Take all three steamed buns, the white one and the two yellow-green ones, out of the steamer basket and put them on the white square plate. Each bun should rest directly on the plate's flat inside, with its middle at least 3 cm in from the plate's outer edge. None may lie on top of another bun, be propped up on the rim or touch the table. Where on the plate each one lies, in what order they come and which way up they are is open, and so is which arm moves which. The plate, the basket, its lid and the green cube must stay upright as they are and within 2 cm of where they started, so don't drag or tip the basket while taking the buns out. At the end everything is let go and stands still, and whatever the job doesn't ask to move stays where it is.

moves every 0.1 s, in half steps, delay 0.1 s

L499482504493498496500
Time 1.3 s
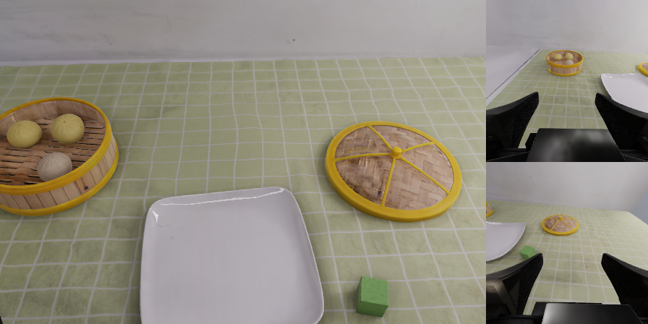C547 R577601290497540592600494505098 L425600290495538592600500506098

L498462507485496492500
L496436522476492489495
L495424533468488485494
L496422556464486484494
L497426572459484481500
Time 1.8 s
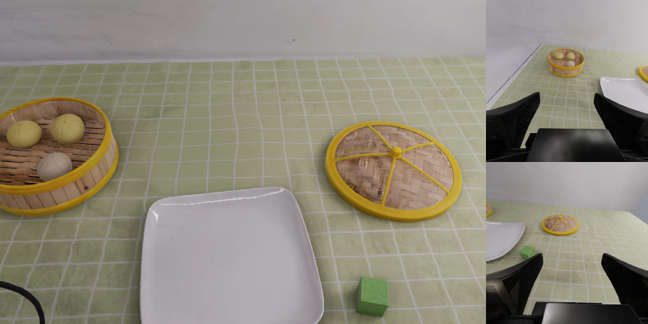C547 R577601290497540592600494505098 L424588295493552585599495511092

L497440595457480482500
L499454607457478482500
L501476621456478484494
L501494627457478488494
L502518631459478489494
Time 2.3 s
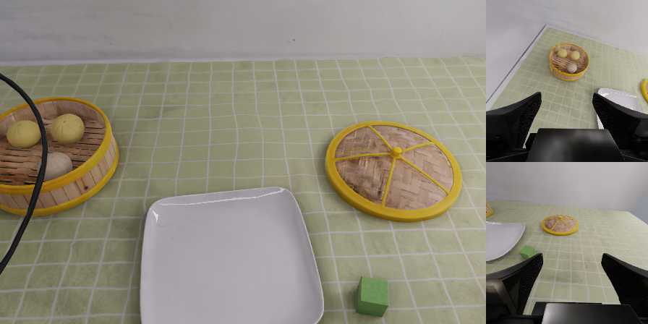C547 R577601290497540592600494505098 L424577314491573567596489526088

L504534630460478491500
L504556624460478493495
L504564618463478495500
L505578605465478496500
L506586596468480497500
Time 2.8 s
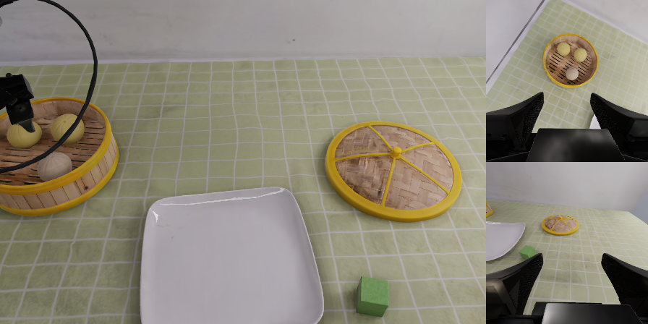C547 R577601290497540592600494505098 L424586341487589543590492543081

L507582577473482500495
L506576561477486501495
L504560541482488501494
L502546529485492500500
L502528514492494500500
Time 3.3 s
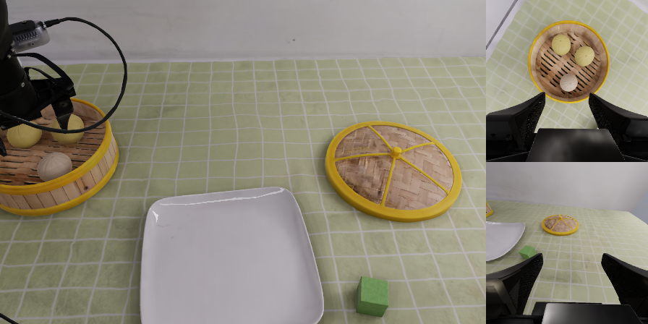C547 R577601290497540592600494505098 L425602356485595526585499553073

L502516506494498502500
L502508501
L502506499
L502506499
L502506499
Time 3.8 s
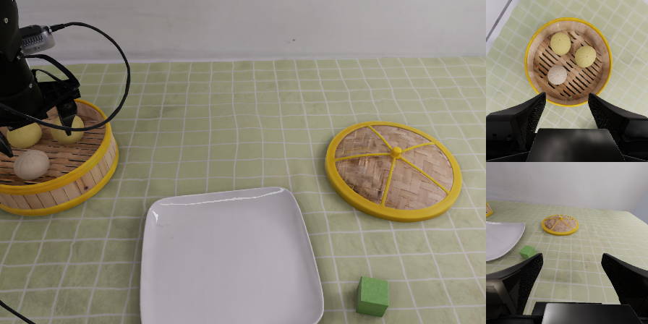C547 R577601290497540592600494505098 L425604357485596525584500554073

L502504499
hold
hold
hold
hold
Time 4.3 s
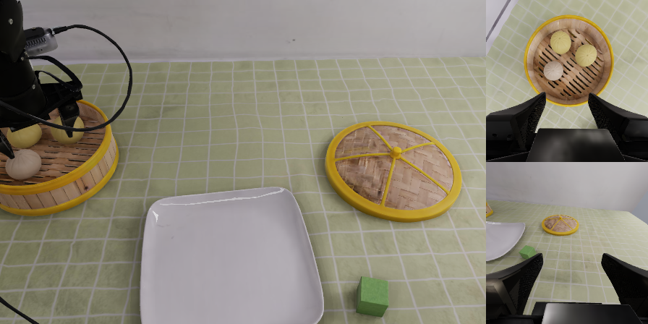C547 R577601290497540592600494505098 L425604357484596523584501554073

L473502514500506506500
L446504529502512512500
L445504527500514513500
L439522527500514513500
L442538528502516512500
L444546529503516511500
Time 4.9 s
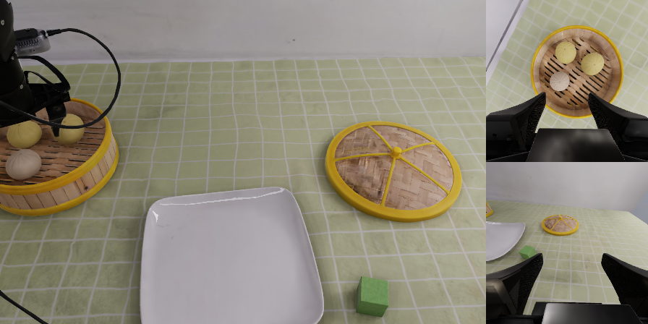C547 R577601290497540592600494505098 L417606361479595523587507549073

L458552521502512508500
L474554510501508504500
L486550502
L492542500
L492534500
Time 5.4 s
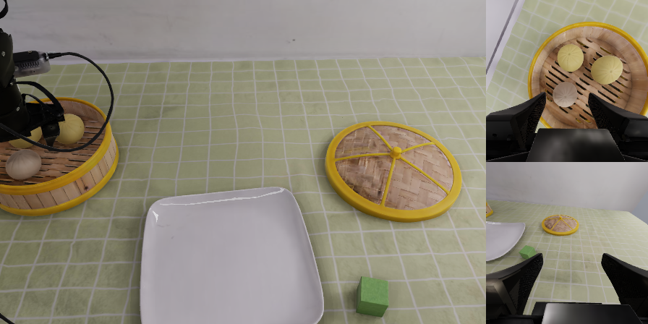C547 R577601290497540592600494505098 L412616363477594524590510543073

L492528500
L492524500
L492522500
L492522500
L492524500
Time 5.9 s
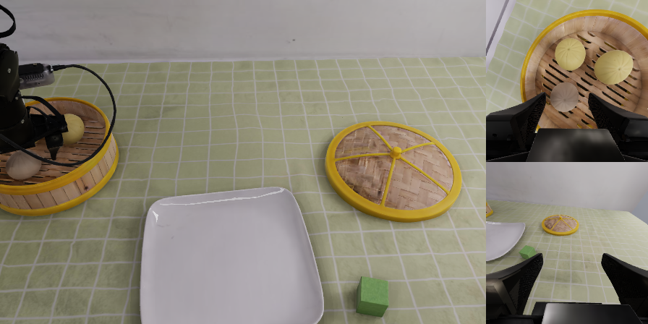C547 R577601290497540592600494505098 L411621363477594525590511542073

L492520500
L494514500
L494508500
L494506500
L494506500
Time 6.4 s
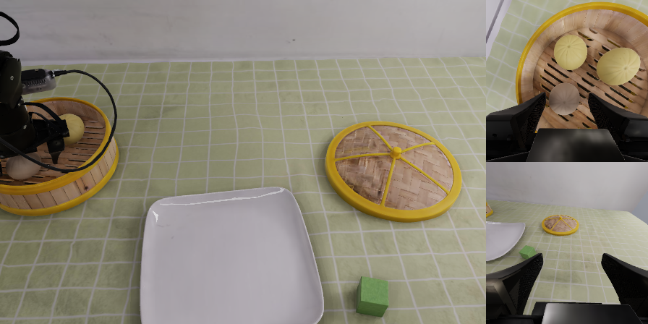C547 R577601290497540592600494505098 L411623363477594525590511542073

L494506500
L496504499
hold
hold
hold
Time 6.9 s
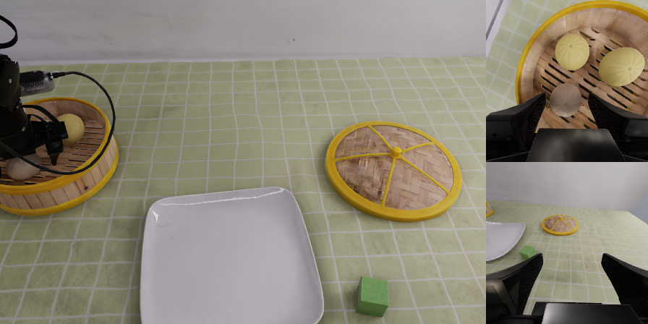C547 R577601290497540592600494505098 L410623363477594525590510542073

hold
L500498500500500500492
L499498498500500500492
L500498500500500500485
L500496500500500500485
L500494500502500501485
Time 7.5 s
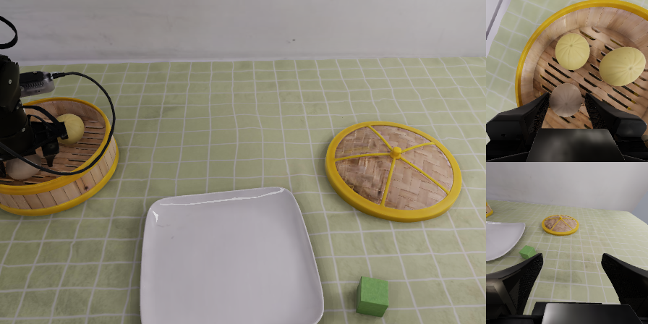C547 R577601290497540592600494505098 L410624363477594525590510542055

L500494500500500500485
L503474503506500500485
L502454506511500501485
L504422507519500501485
L503398510523500501492
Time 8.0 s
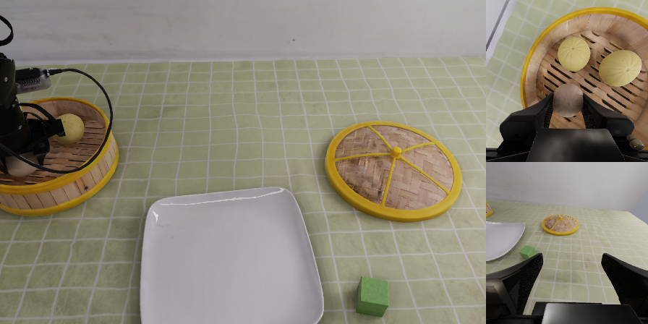C547 R577601290497540592600494505098 L410619363477593529590509543043

L532396496519506501492
L561404481511512501492
L597440462502526501490
L617474446499536502490
L620496441497544503490
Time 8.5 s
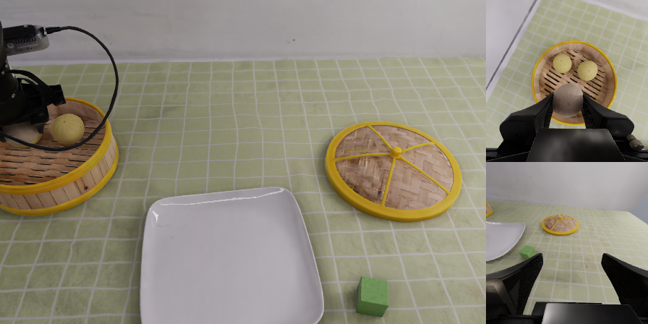C547 R577601290497540592600494505098 L422603359480590539593505535043

L617500446499550502490
L612494456502552501490
L609492459504552501490
L609492461504550499490
L609494459502550499490
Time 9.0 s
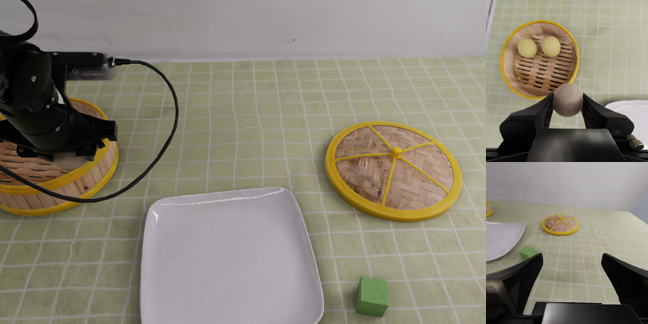C547 R577601290497540592600494505098 L443604349491590542600509502043

L607496459502550499490
L606496457504550499490
L606496457504550499490
L606494457503550497490
L608494457501550498490
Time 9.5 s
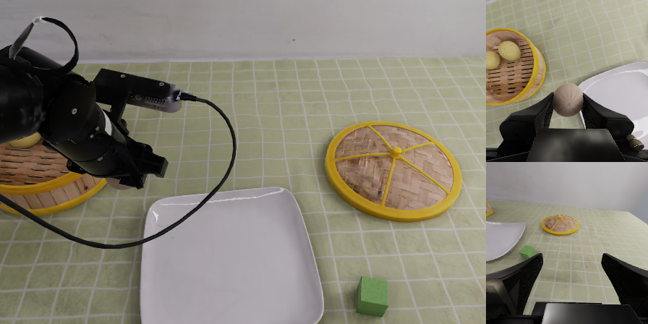C547 R577601290497540592600494505098 L463605340505590542594510468043

L609494454501550498490
L613496451503550497490
L615496451503550497490
L620498447503550497490
L626500445502550499490
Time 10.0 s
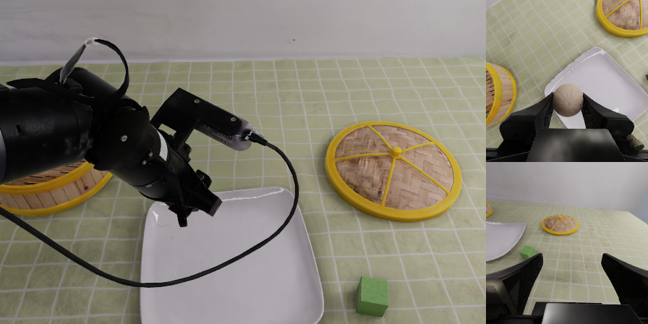C547 R577601290497540592600494505098 L484605330519590539578510439043

L626518445502544499490
L622534446501536498490
L589562456499522498490
L560580469498510501490
L528582483495504504490
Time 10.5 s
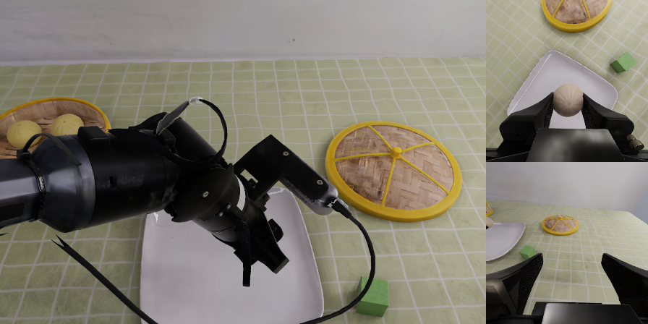C547 R577601290497540592600494505098 L503613321526591533563510423043

L509580489490502509490
L502560493492502509490
L503544495494500508490
L506526498
L506516500
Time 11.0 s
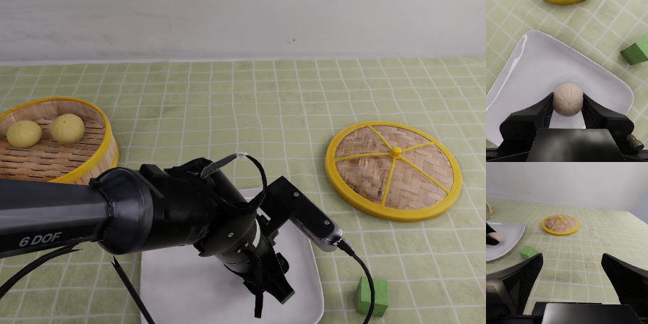C547 R577601290497540592600494505098 L504627319520594527562510422043

L508506500
L510502499
L510500499
L508500500
L508500500
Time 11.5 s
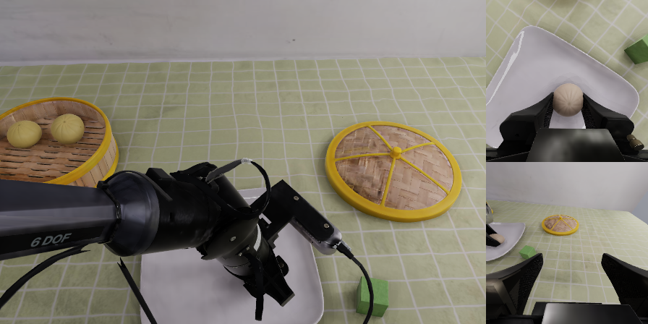C547 R577601290497540592600494505098 L504628319520594528562510422043

L508500500
L508500500
L506498500
L504498501
L503496503
L502496501
hold
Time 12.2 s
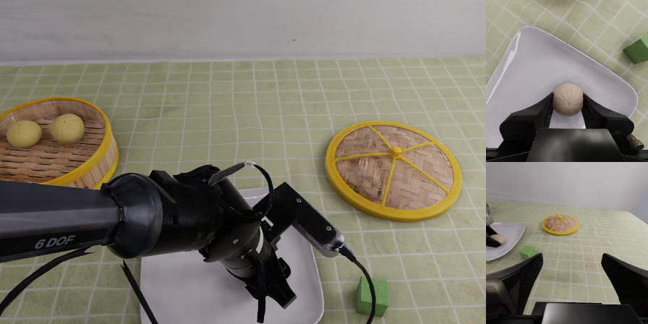C547 R577601290497540592600494505098 L505628318520594528562510422043

hold
hold
L500500500500500500524
L500500500500500500524
L500500500500500500516
hold
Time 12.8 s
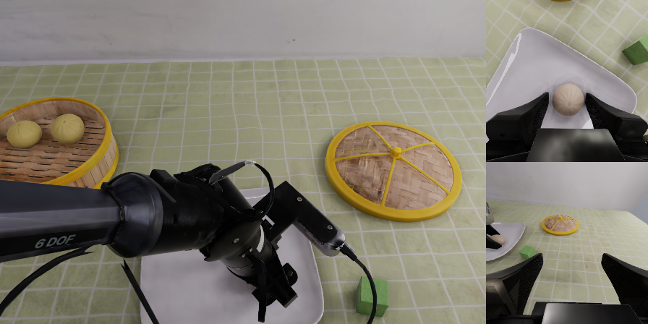C547 R577601290497540592600494505098 L505628318520594528562510422064

hold
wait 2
L501474498
L503448495
L500412494
L496386493
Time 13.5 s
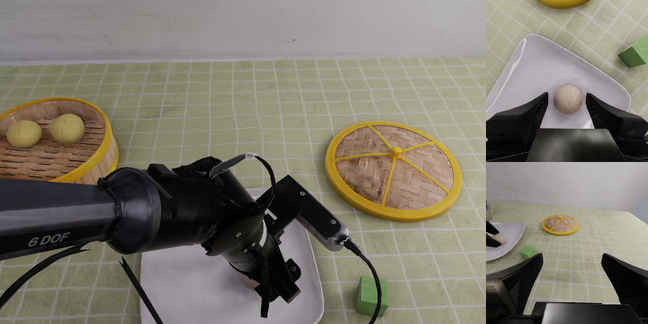C547 R577601290497540592600494505098 L506624319521594529562510422065

L467384510498490499509
L442390524496480499509
L408430549495470497505
L385462568497462497500
L377488577497456497500
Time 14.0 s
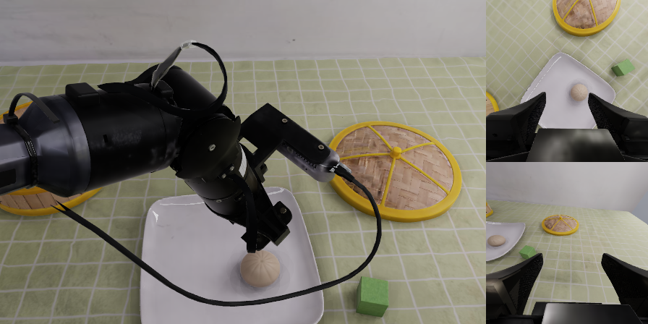C547 R577601290497540592600494505098 L498603325520592533570510429073

L374502576497454497500
L376506575496452495500
L376506575498450492500
L379506578499450490500
L384506581501448489500
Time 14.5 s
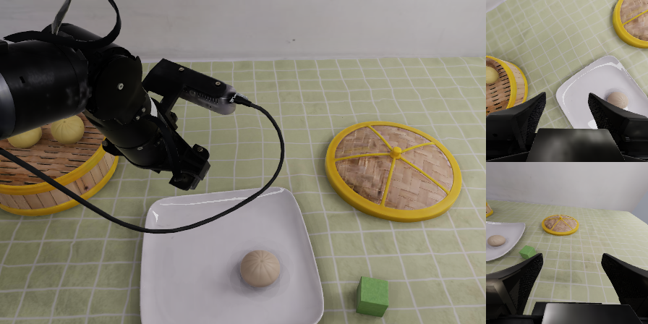C547 R577601290497540592600494505098 L470602344509592538590508458073

L386504585501448489500
L386504585502448491500
L384504585502450491500
L383506583502452491500
L381508578500456492500
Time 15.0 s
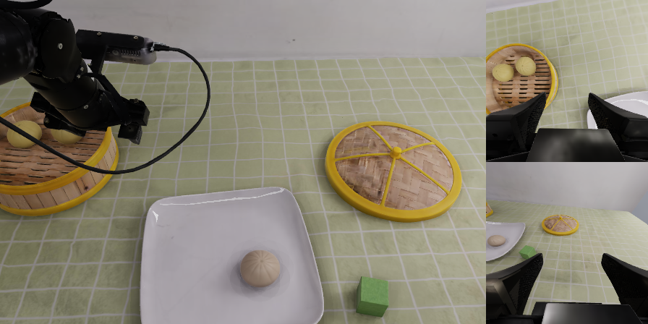C547 R577601290497540592600494505098 L447602363500590544599504491073

L384510573498460492500
L399510560496470493500
L415510551494478493500
L439510533494488495500
L454508522495494497500
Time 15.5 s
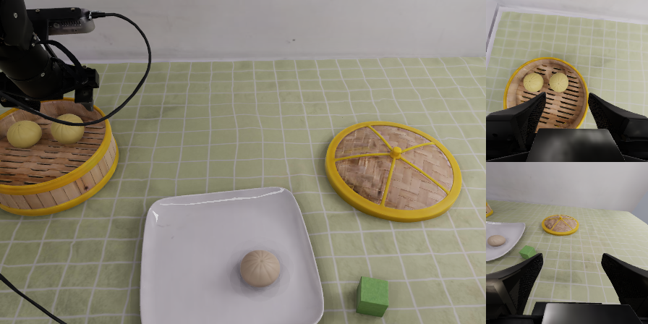C547 R577601290497540592600494505098 L428603376494589545599501511073

L475508508495498497500
L489508499495500497500
L496508495495500497500
L498506492495500497500
L498506492495500497500
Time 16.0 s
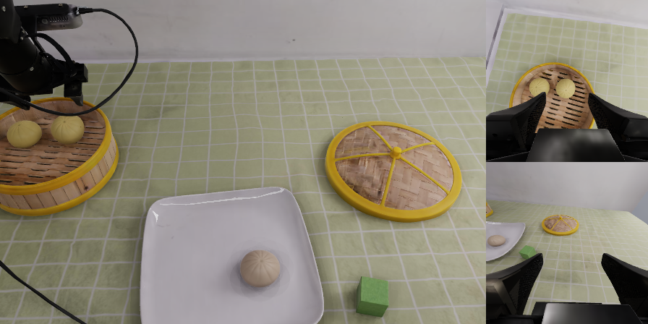C547 R577601290497540592600494505098 L424603379494589544599501512073

L498506492495500497500
L498506494
L497504497
hold
hold
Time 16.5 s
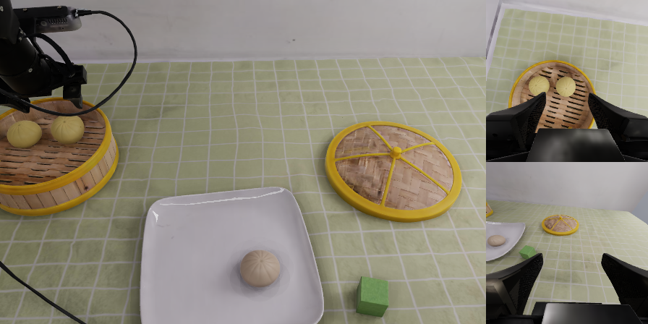C547 R577601290497540592600494505098 L424604378495590543599500512073

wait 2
L496518516
L491536532
L490554535500498500500
L492560530
L495552525
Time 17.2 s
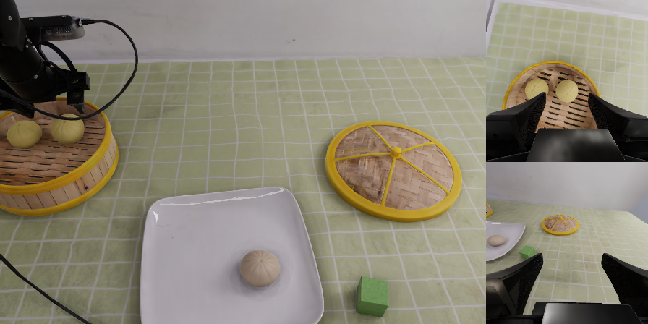C547 R577601290497540592600494505098 L422612381495591540599501512073

L498540520
L498530513
L498528507
L499528504
L499524502
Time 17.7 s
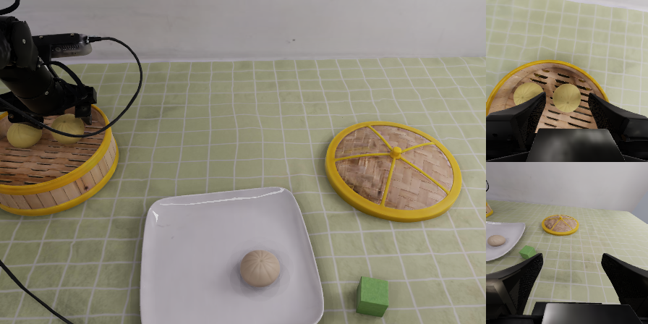C547 R577601290497540592600494505098 L422618384495591542599500512073

L499522502
L499520502
L498522501
L498520501
L498516501
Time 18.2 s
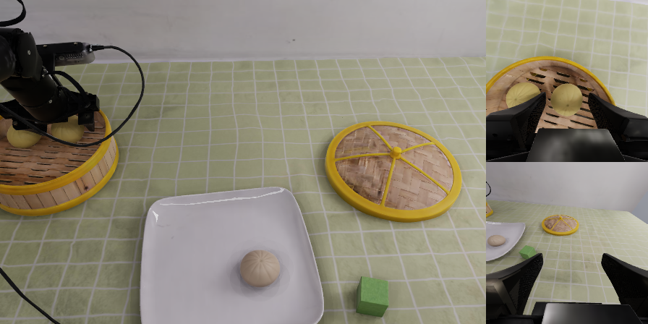C547 R577601290497540592600494505098 L423622384495591542599500512073

L496510501
L498506501
L498504501
L498504501
L496504501
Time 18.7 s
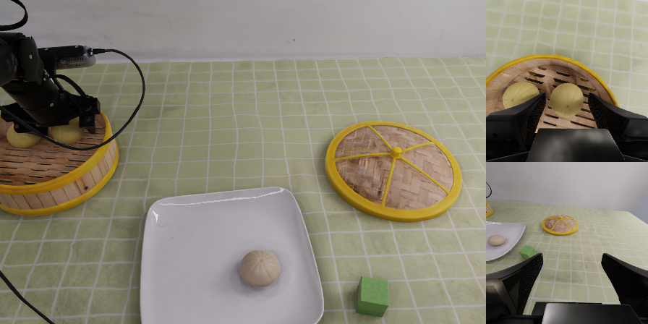C547 R577601290497540592600494505098 L423623384495591542599500512073

L498504501
hold
hold
hold
hold
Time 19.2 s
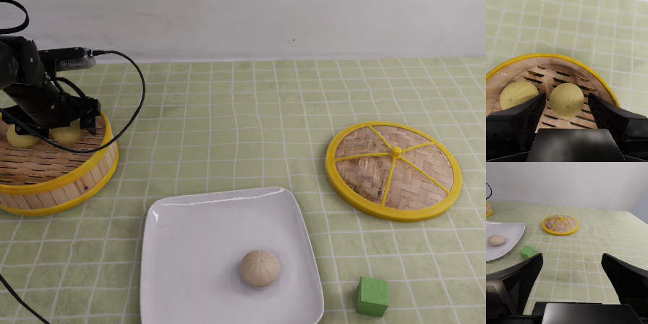C547 R577601290497540592600494505098 L422623384495591542599500513073

hold
L498498501500500500492
L500498500500500500492
L500496500500500500485
L500496500500500500485
L500496500500500500485
L500494500500500500485
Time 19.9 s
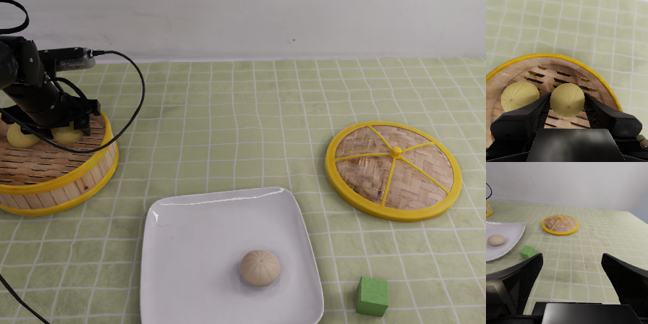C547 R577601290497540592600494505098 L422623384495591542599500513053

L501474502504500501485
L501454504508500500485
L502420506515500500485
L504394505519500501492
L527394479515504500492
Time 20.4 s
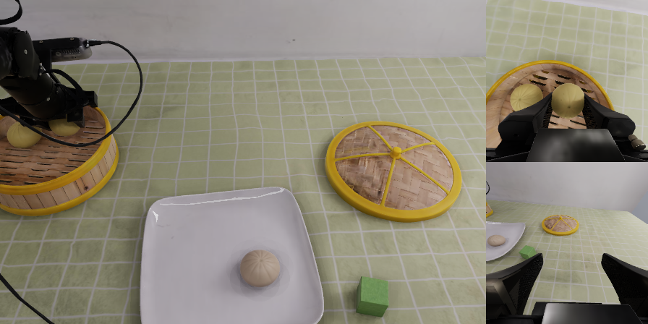C547 R577601290497540592600494505098 L422615385495588548599499513045

L551404453508508500492
L579442422502514499490
L599478405499520498490
L605500399499524498490
L605502404504524499490
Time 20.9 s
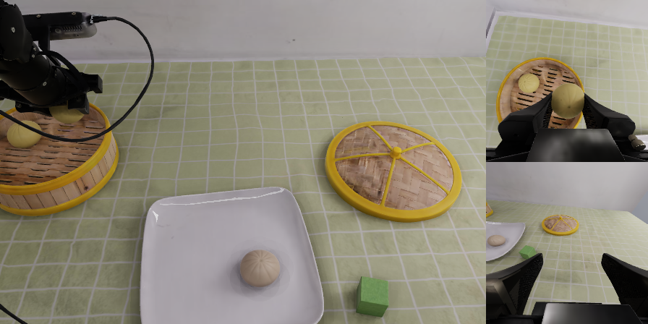C547 R577601290497540592600494505098 L436604370500587549600498504045

L605496406506526498490
L604494408508526498490
L604494408505528496490
L603496406505528496490
L605496404505528496490
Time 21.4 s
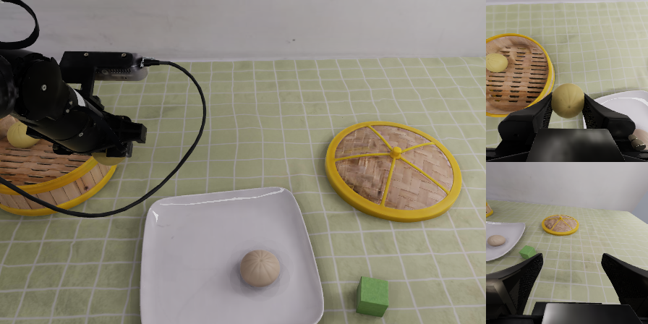C547 R577601290497540592600494505098 L454604351508587549599498487045

L605498404505526496490
L603498404505524496490
L603500404505524496490
L597518406503522497490
L589536408503520497490
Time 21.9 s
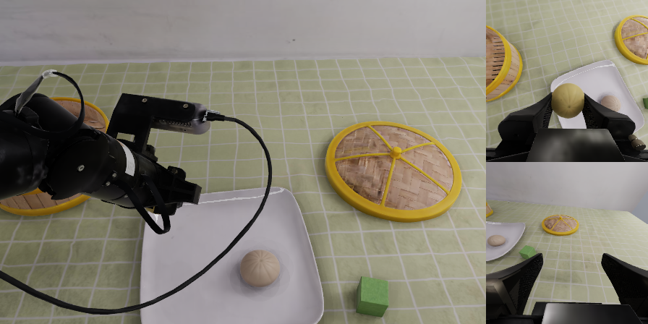C547 R577601290497540592600494505098 L475605331518586548595497470045

L562564429501512498490
L539582449498506501490
L519584471493502506490
L505584482488500510490
L501564489488502510490
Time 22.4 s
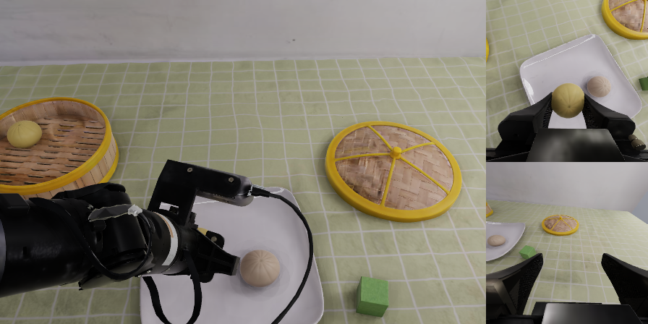C547 R577601290497540592600494505098 L484620319518588545593499464045

L502550491490502509490
L502532493493502506490
L503522497
L506510498
L506506498
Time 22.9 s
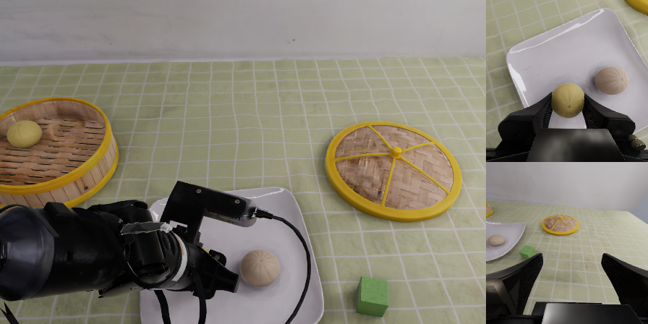C547 R577601290497540592600494505098 L483627318515590540593501464045

L506504498
L506504498
L506504498
L506504498
L506504498
L504502499
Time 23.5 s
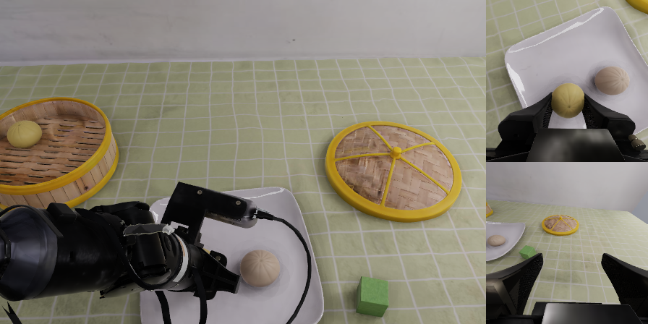C547 R577601290497540592600494505098 L484627317515590540593501464045

hold
hold
hold
L500500500500500500522
L500500500500500500522
L500500500500500500515
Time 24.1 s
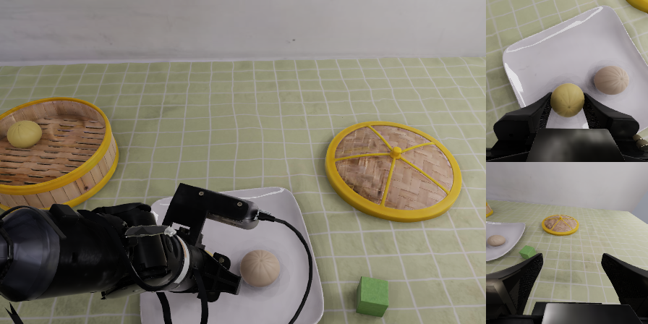C547 R577601290497540592600494505098 L484627317515590540593501463057

hold
hold
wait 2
L500474500
L500450500
L498414501
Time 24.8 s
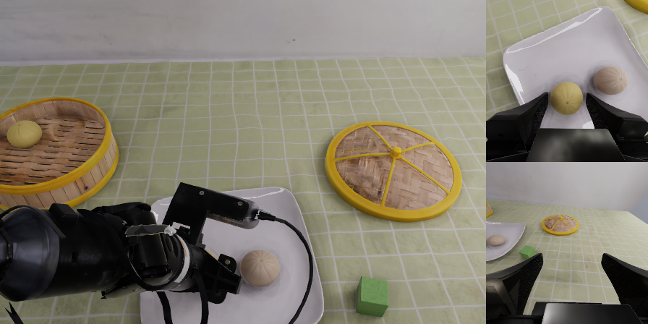C547 R577601290497540592600494505098 L484626318516590541593501463065

L496390501
L473384514498490501506
L450386528498480501506
L417418550498468501500
L394450565498462501500
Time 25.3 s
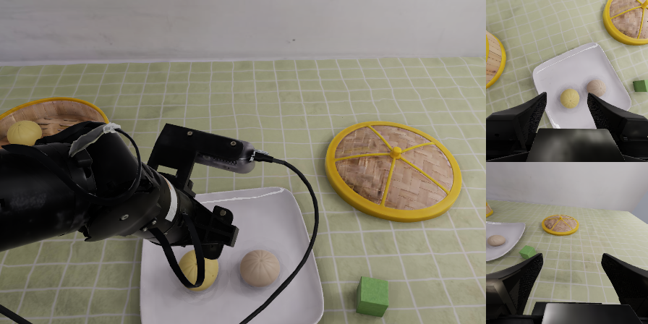C547 R577601290497540592600494505098 L479604323513589543595501470070

L384478573498456501500
L383490575500456500500
L385498576500454500500
L384504579498452501500
L384504581498450501500
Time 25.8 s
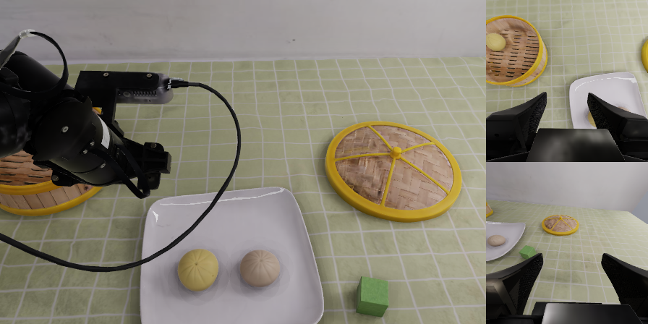C547 R577601290497540592600494505098 L457601340499589546600501500070

L382502580500448500500
L380502580500450500500
L379502578500450500500
L379502578499452502500
L379502576499452502500
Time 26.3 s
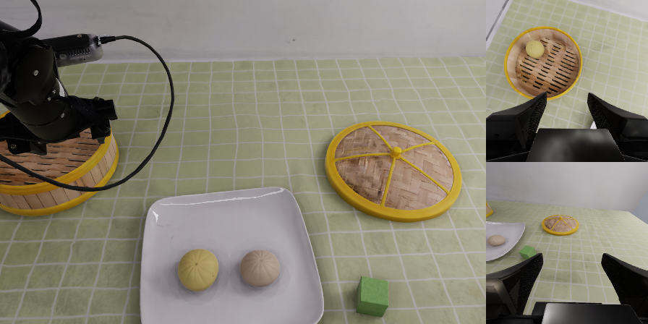C547 R577601290497540592600494505098 L436602356486588545595500531070

L382502573499456502500
L385502570498460501500
L399502560498470501500
L413502549498478501500
L436502532498488499500
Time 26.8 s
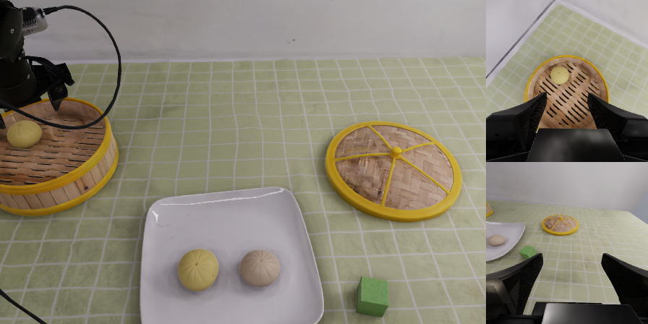C547 R577601290497540592600494505098 L413603373472587541583500556070

L454502522496494499500
L473502508
L487500500
L494502493
L496500493
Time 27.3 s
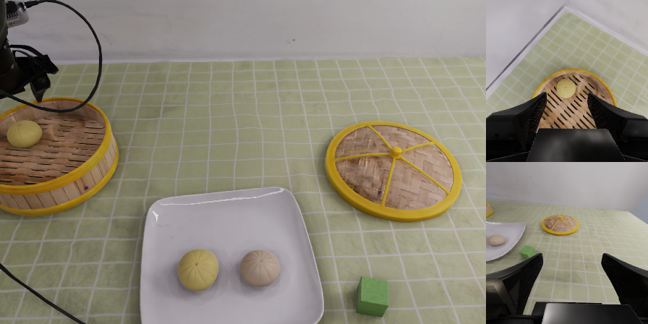C547 R577601290497540592600494505098 L408603377471587540582502557070

L496500493
L496500493
L496500495
hold
hold
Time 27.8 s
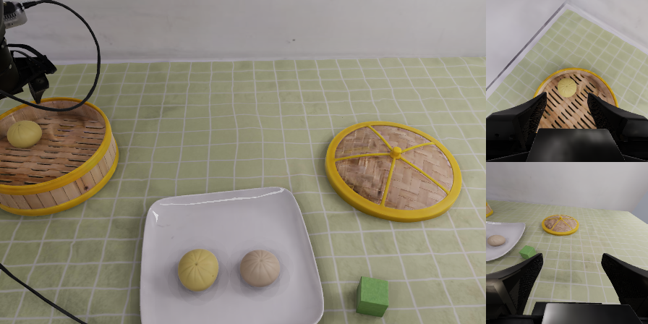C547 R577601290497540592600494505098 L407603376471588538582502558070

hold
hold
L490518516
L480538529
L478560532
L481566529
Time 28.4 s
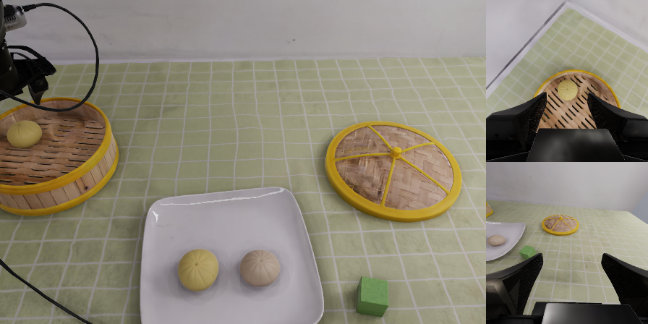C547 R577601290497540592600494505098 L405608378471589536581503558070

L487556527
L496544520
L498536515
L499530511
L500530506
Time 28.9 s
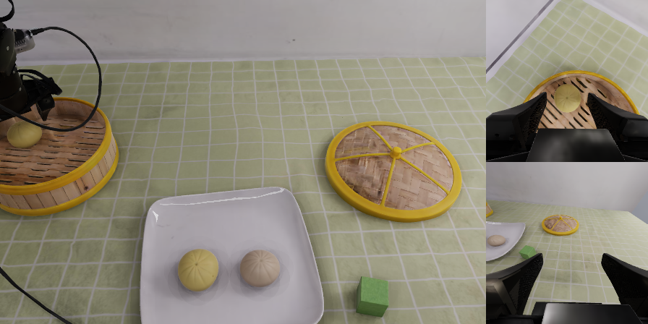C547 R577601290497540592600494505098 L403617381472589537582502558070

L497526503
L497524503
L497522503
L497522503
L496522501
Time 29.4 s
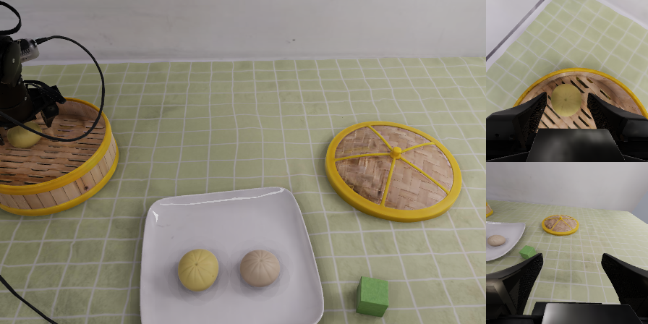C547 R577601290497540592600494505098 L404621382473589537582501558070

L496516501
L496512501
L496508501
L496506501
L497504503
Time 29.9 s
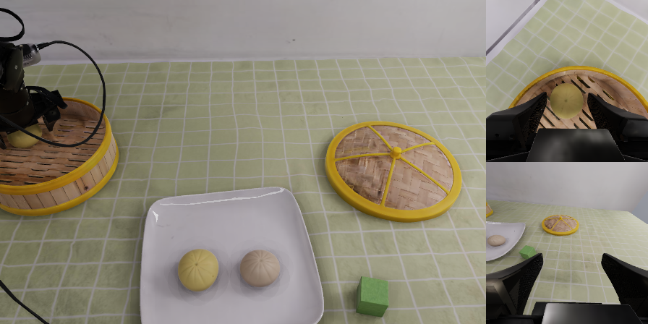C547 R577601290497540592600494505098 L403623382473589537582501558070

L496504501
L498504501
hold
hold
hold
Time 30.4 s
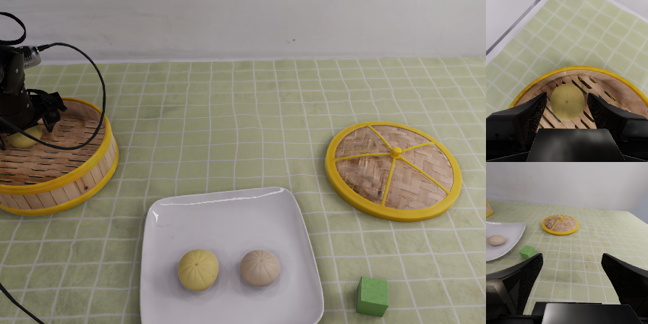C547 R577601290497540592600494505098 L403624382472588538582501558070

hold
L500500500500500500492
L500498500500500500492
L500498500500500500485
L500498500500500500485
L500496500500500500485
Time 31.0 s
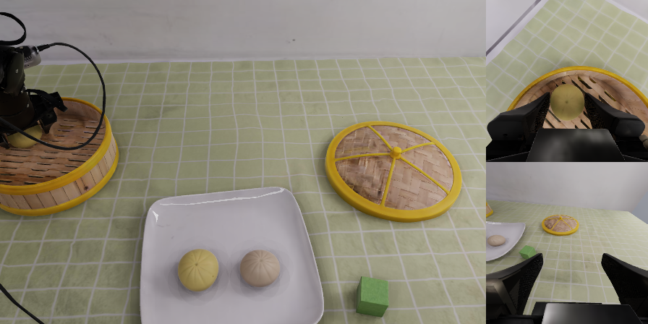C547 R577601290497540592600494505098 L403624382472588538582501558053

L500496500500500500485
L501476502506500500485
L501454504510500499485
L502420506515500500485
L501392510521500502492
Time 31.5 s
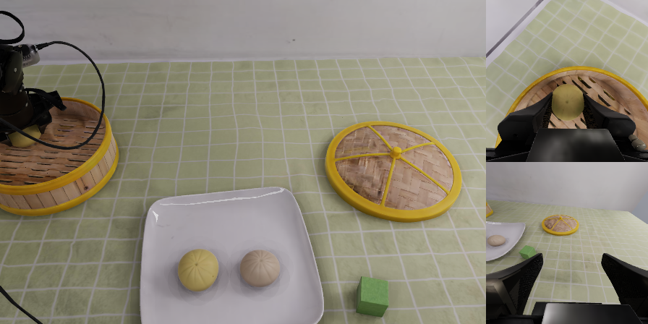C547 R577601290497540592600494505098 L403622382472588539582501558045

L531388493517504501492
L561396475510508499492
L597436454504518499490
L622470440500526500490
L633494435500530500490
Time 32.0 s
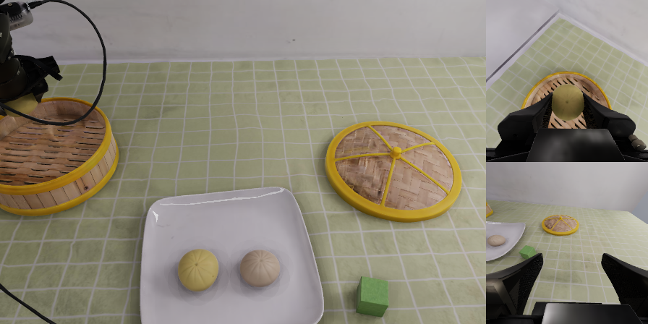C547 R577601290497540592600494505098 L415604376475584548586496551045

L632496439502534499490
L631492442506536498490
L631488444506538498490
L631488442506540498490
L631490442506540498490
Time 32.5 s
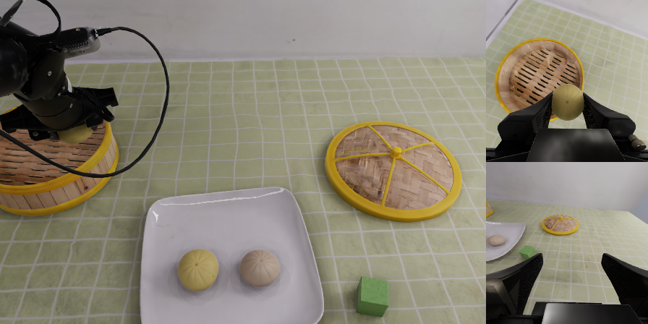C547 R577601290497540592600494505098 L441605363488585551596496529045

L630492440506540498490
L630492440506540498490
L632492439504540499490
L632492439504538499490
L631494437504536499490
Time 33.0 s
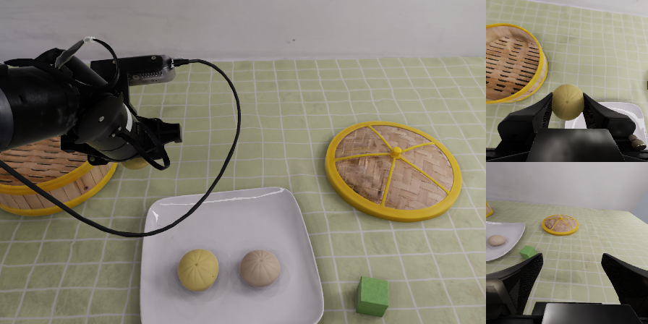C547 R577601290497540592600494505098 L464606351501585553600496504045

L630494438503534497490
L623512438503530497490
L615530438503526497490
L583562450502516499490
L554588463499508502490
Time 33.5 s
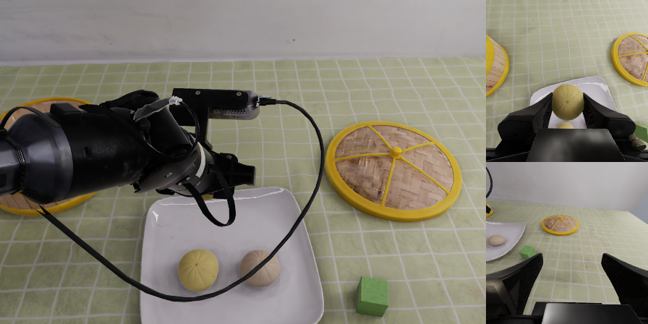C547 R577601290497540592600494505098 L490610338514584553598496482045

L522592477493502506490
L506584486490500509490
L502560491490500509490
L502544493492500507490
L505528496495502504490
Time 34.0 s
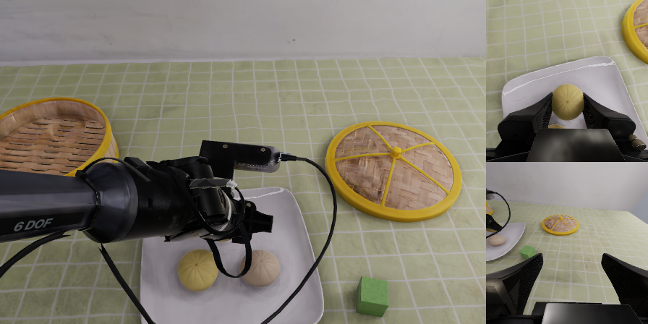C547 R577601290497540592600494505098 L491626334508587548598501482045

L508516498
L508506500
L509500502
L509498502
L509498502
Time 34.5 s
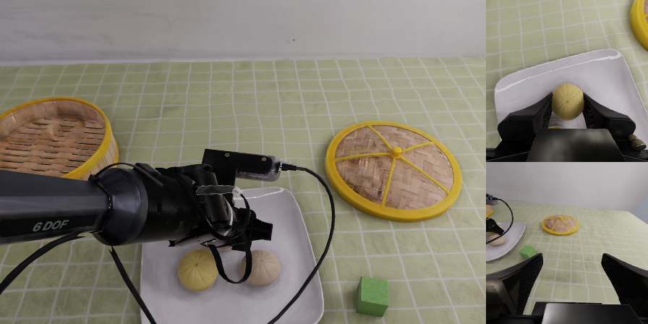C547 R577601290497540592600494505098 L492628334508588547598501481045

L509498502
L508498500
L506496500
L506498500
L502498501
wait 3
L500500500500500500522
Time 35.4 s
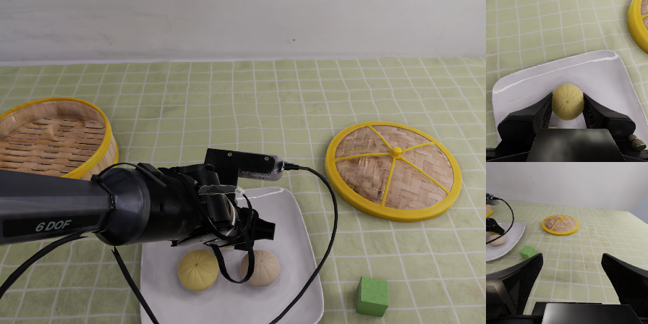C547 R577601290497540592600494505098 L492628334508588547598501481045

L500500500500500500522
L500500500500498500514
hold
hold
hold
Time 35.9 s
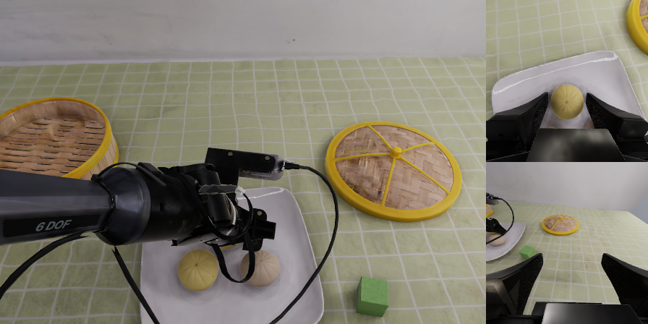C547 R577601290497540592600494505098 L493628334509588547598501481065

hold
L498476499
L497450497
L491418490
L486394481
L482396474499500502507
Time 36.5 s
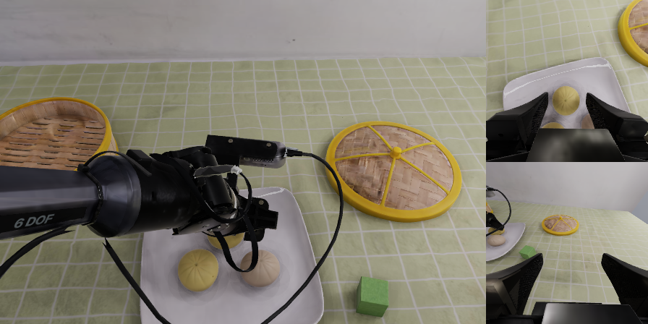C547 R577601290497540592600494505098 L493618334509587548598500481065

L478408467499500502507
L476434470
L479452473
L484472482
L490486488
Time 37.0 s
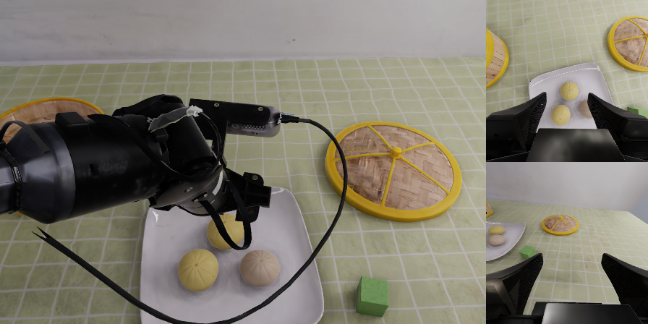C547 R577601290497540592600494505098 L490604330508587548598501482071

L493494492
L494496493
L496496493
L496496493
L496498495
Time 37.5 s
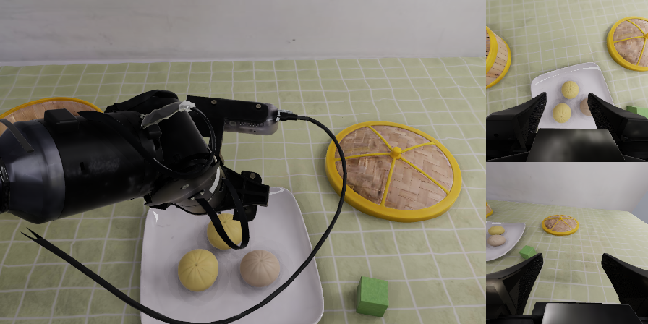C547 R577601290497540592600494505098 L489604329508587548598501482071

L497498497
hold
hold
hold
hold
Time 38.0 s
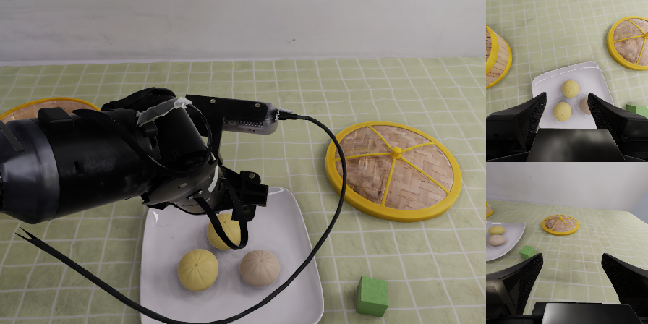C547 R577601290497540592600494505098 L489603329508588548598501482071

hold
hold
hold
hold
hold
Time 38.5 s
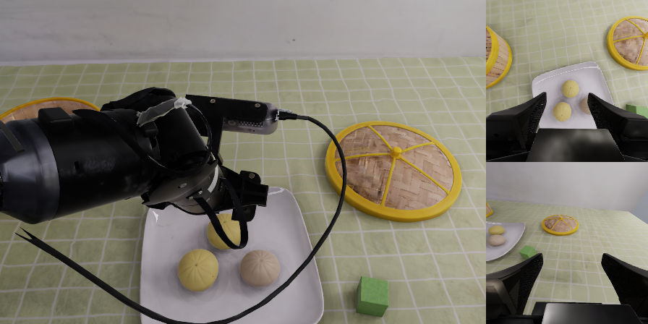C547 R577601290497540592600494505098 L489603329508588548598501482071

hold
hold
hold
hold
hold
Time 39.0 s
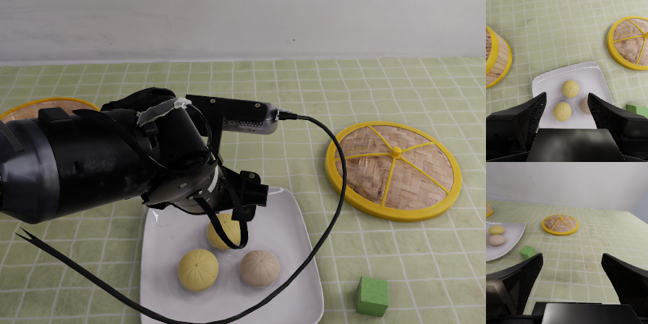C547 R577601290497540592600494505098 L489603329508588548598501482071

done
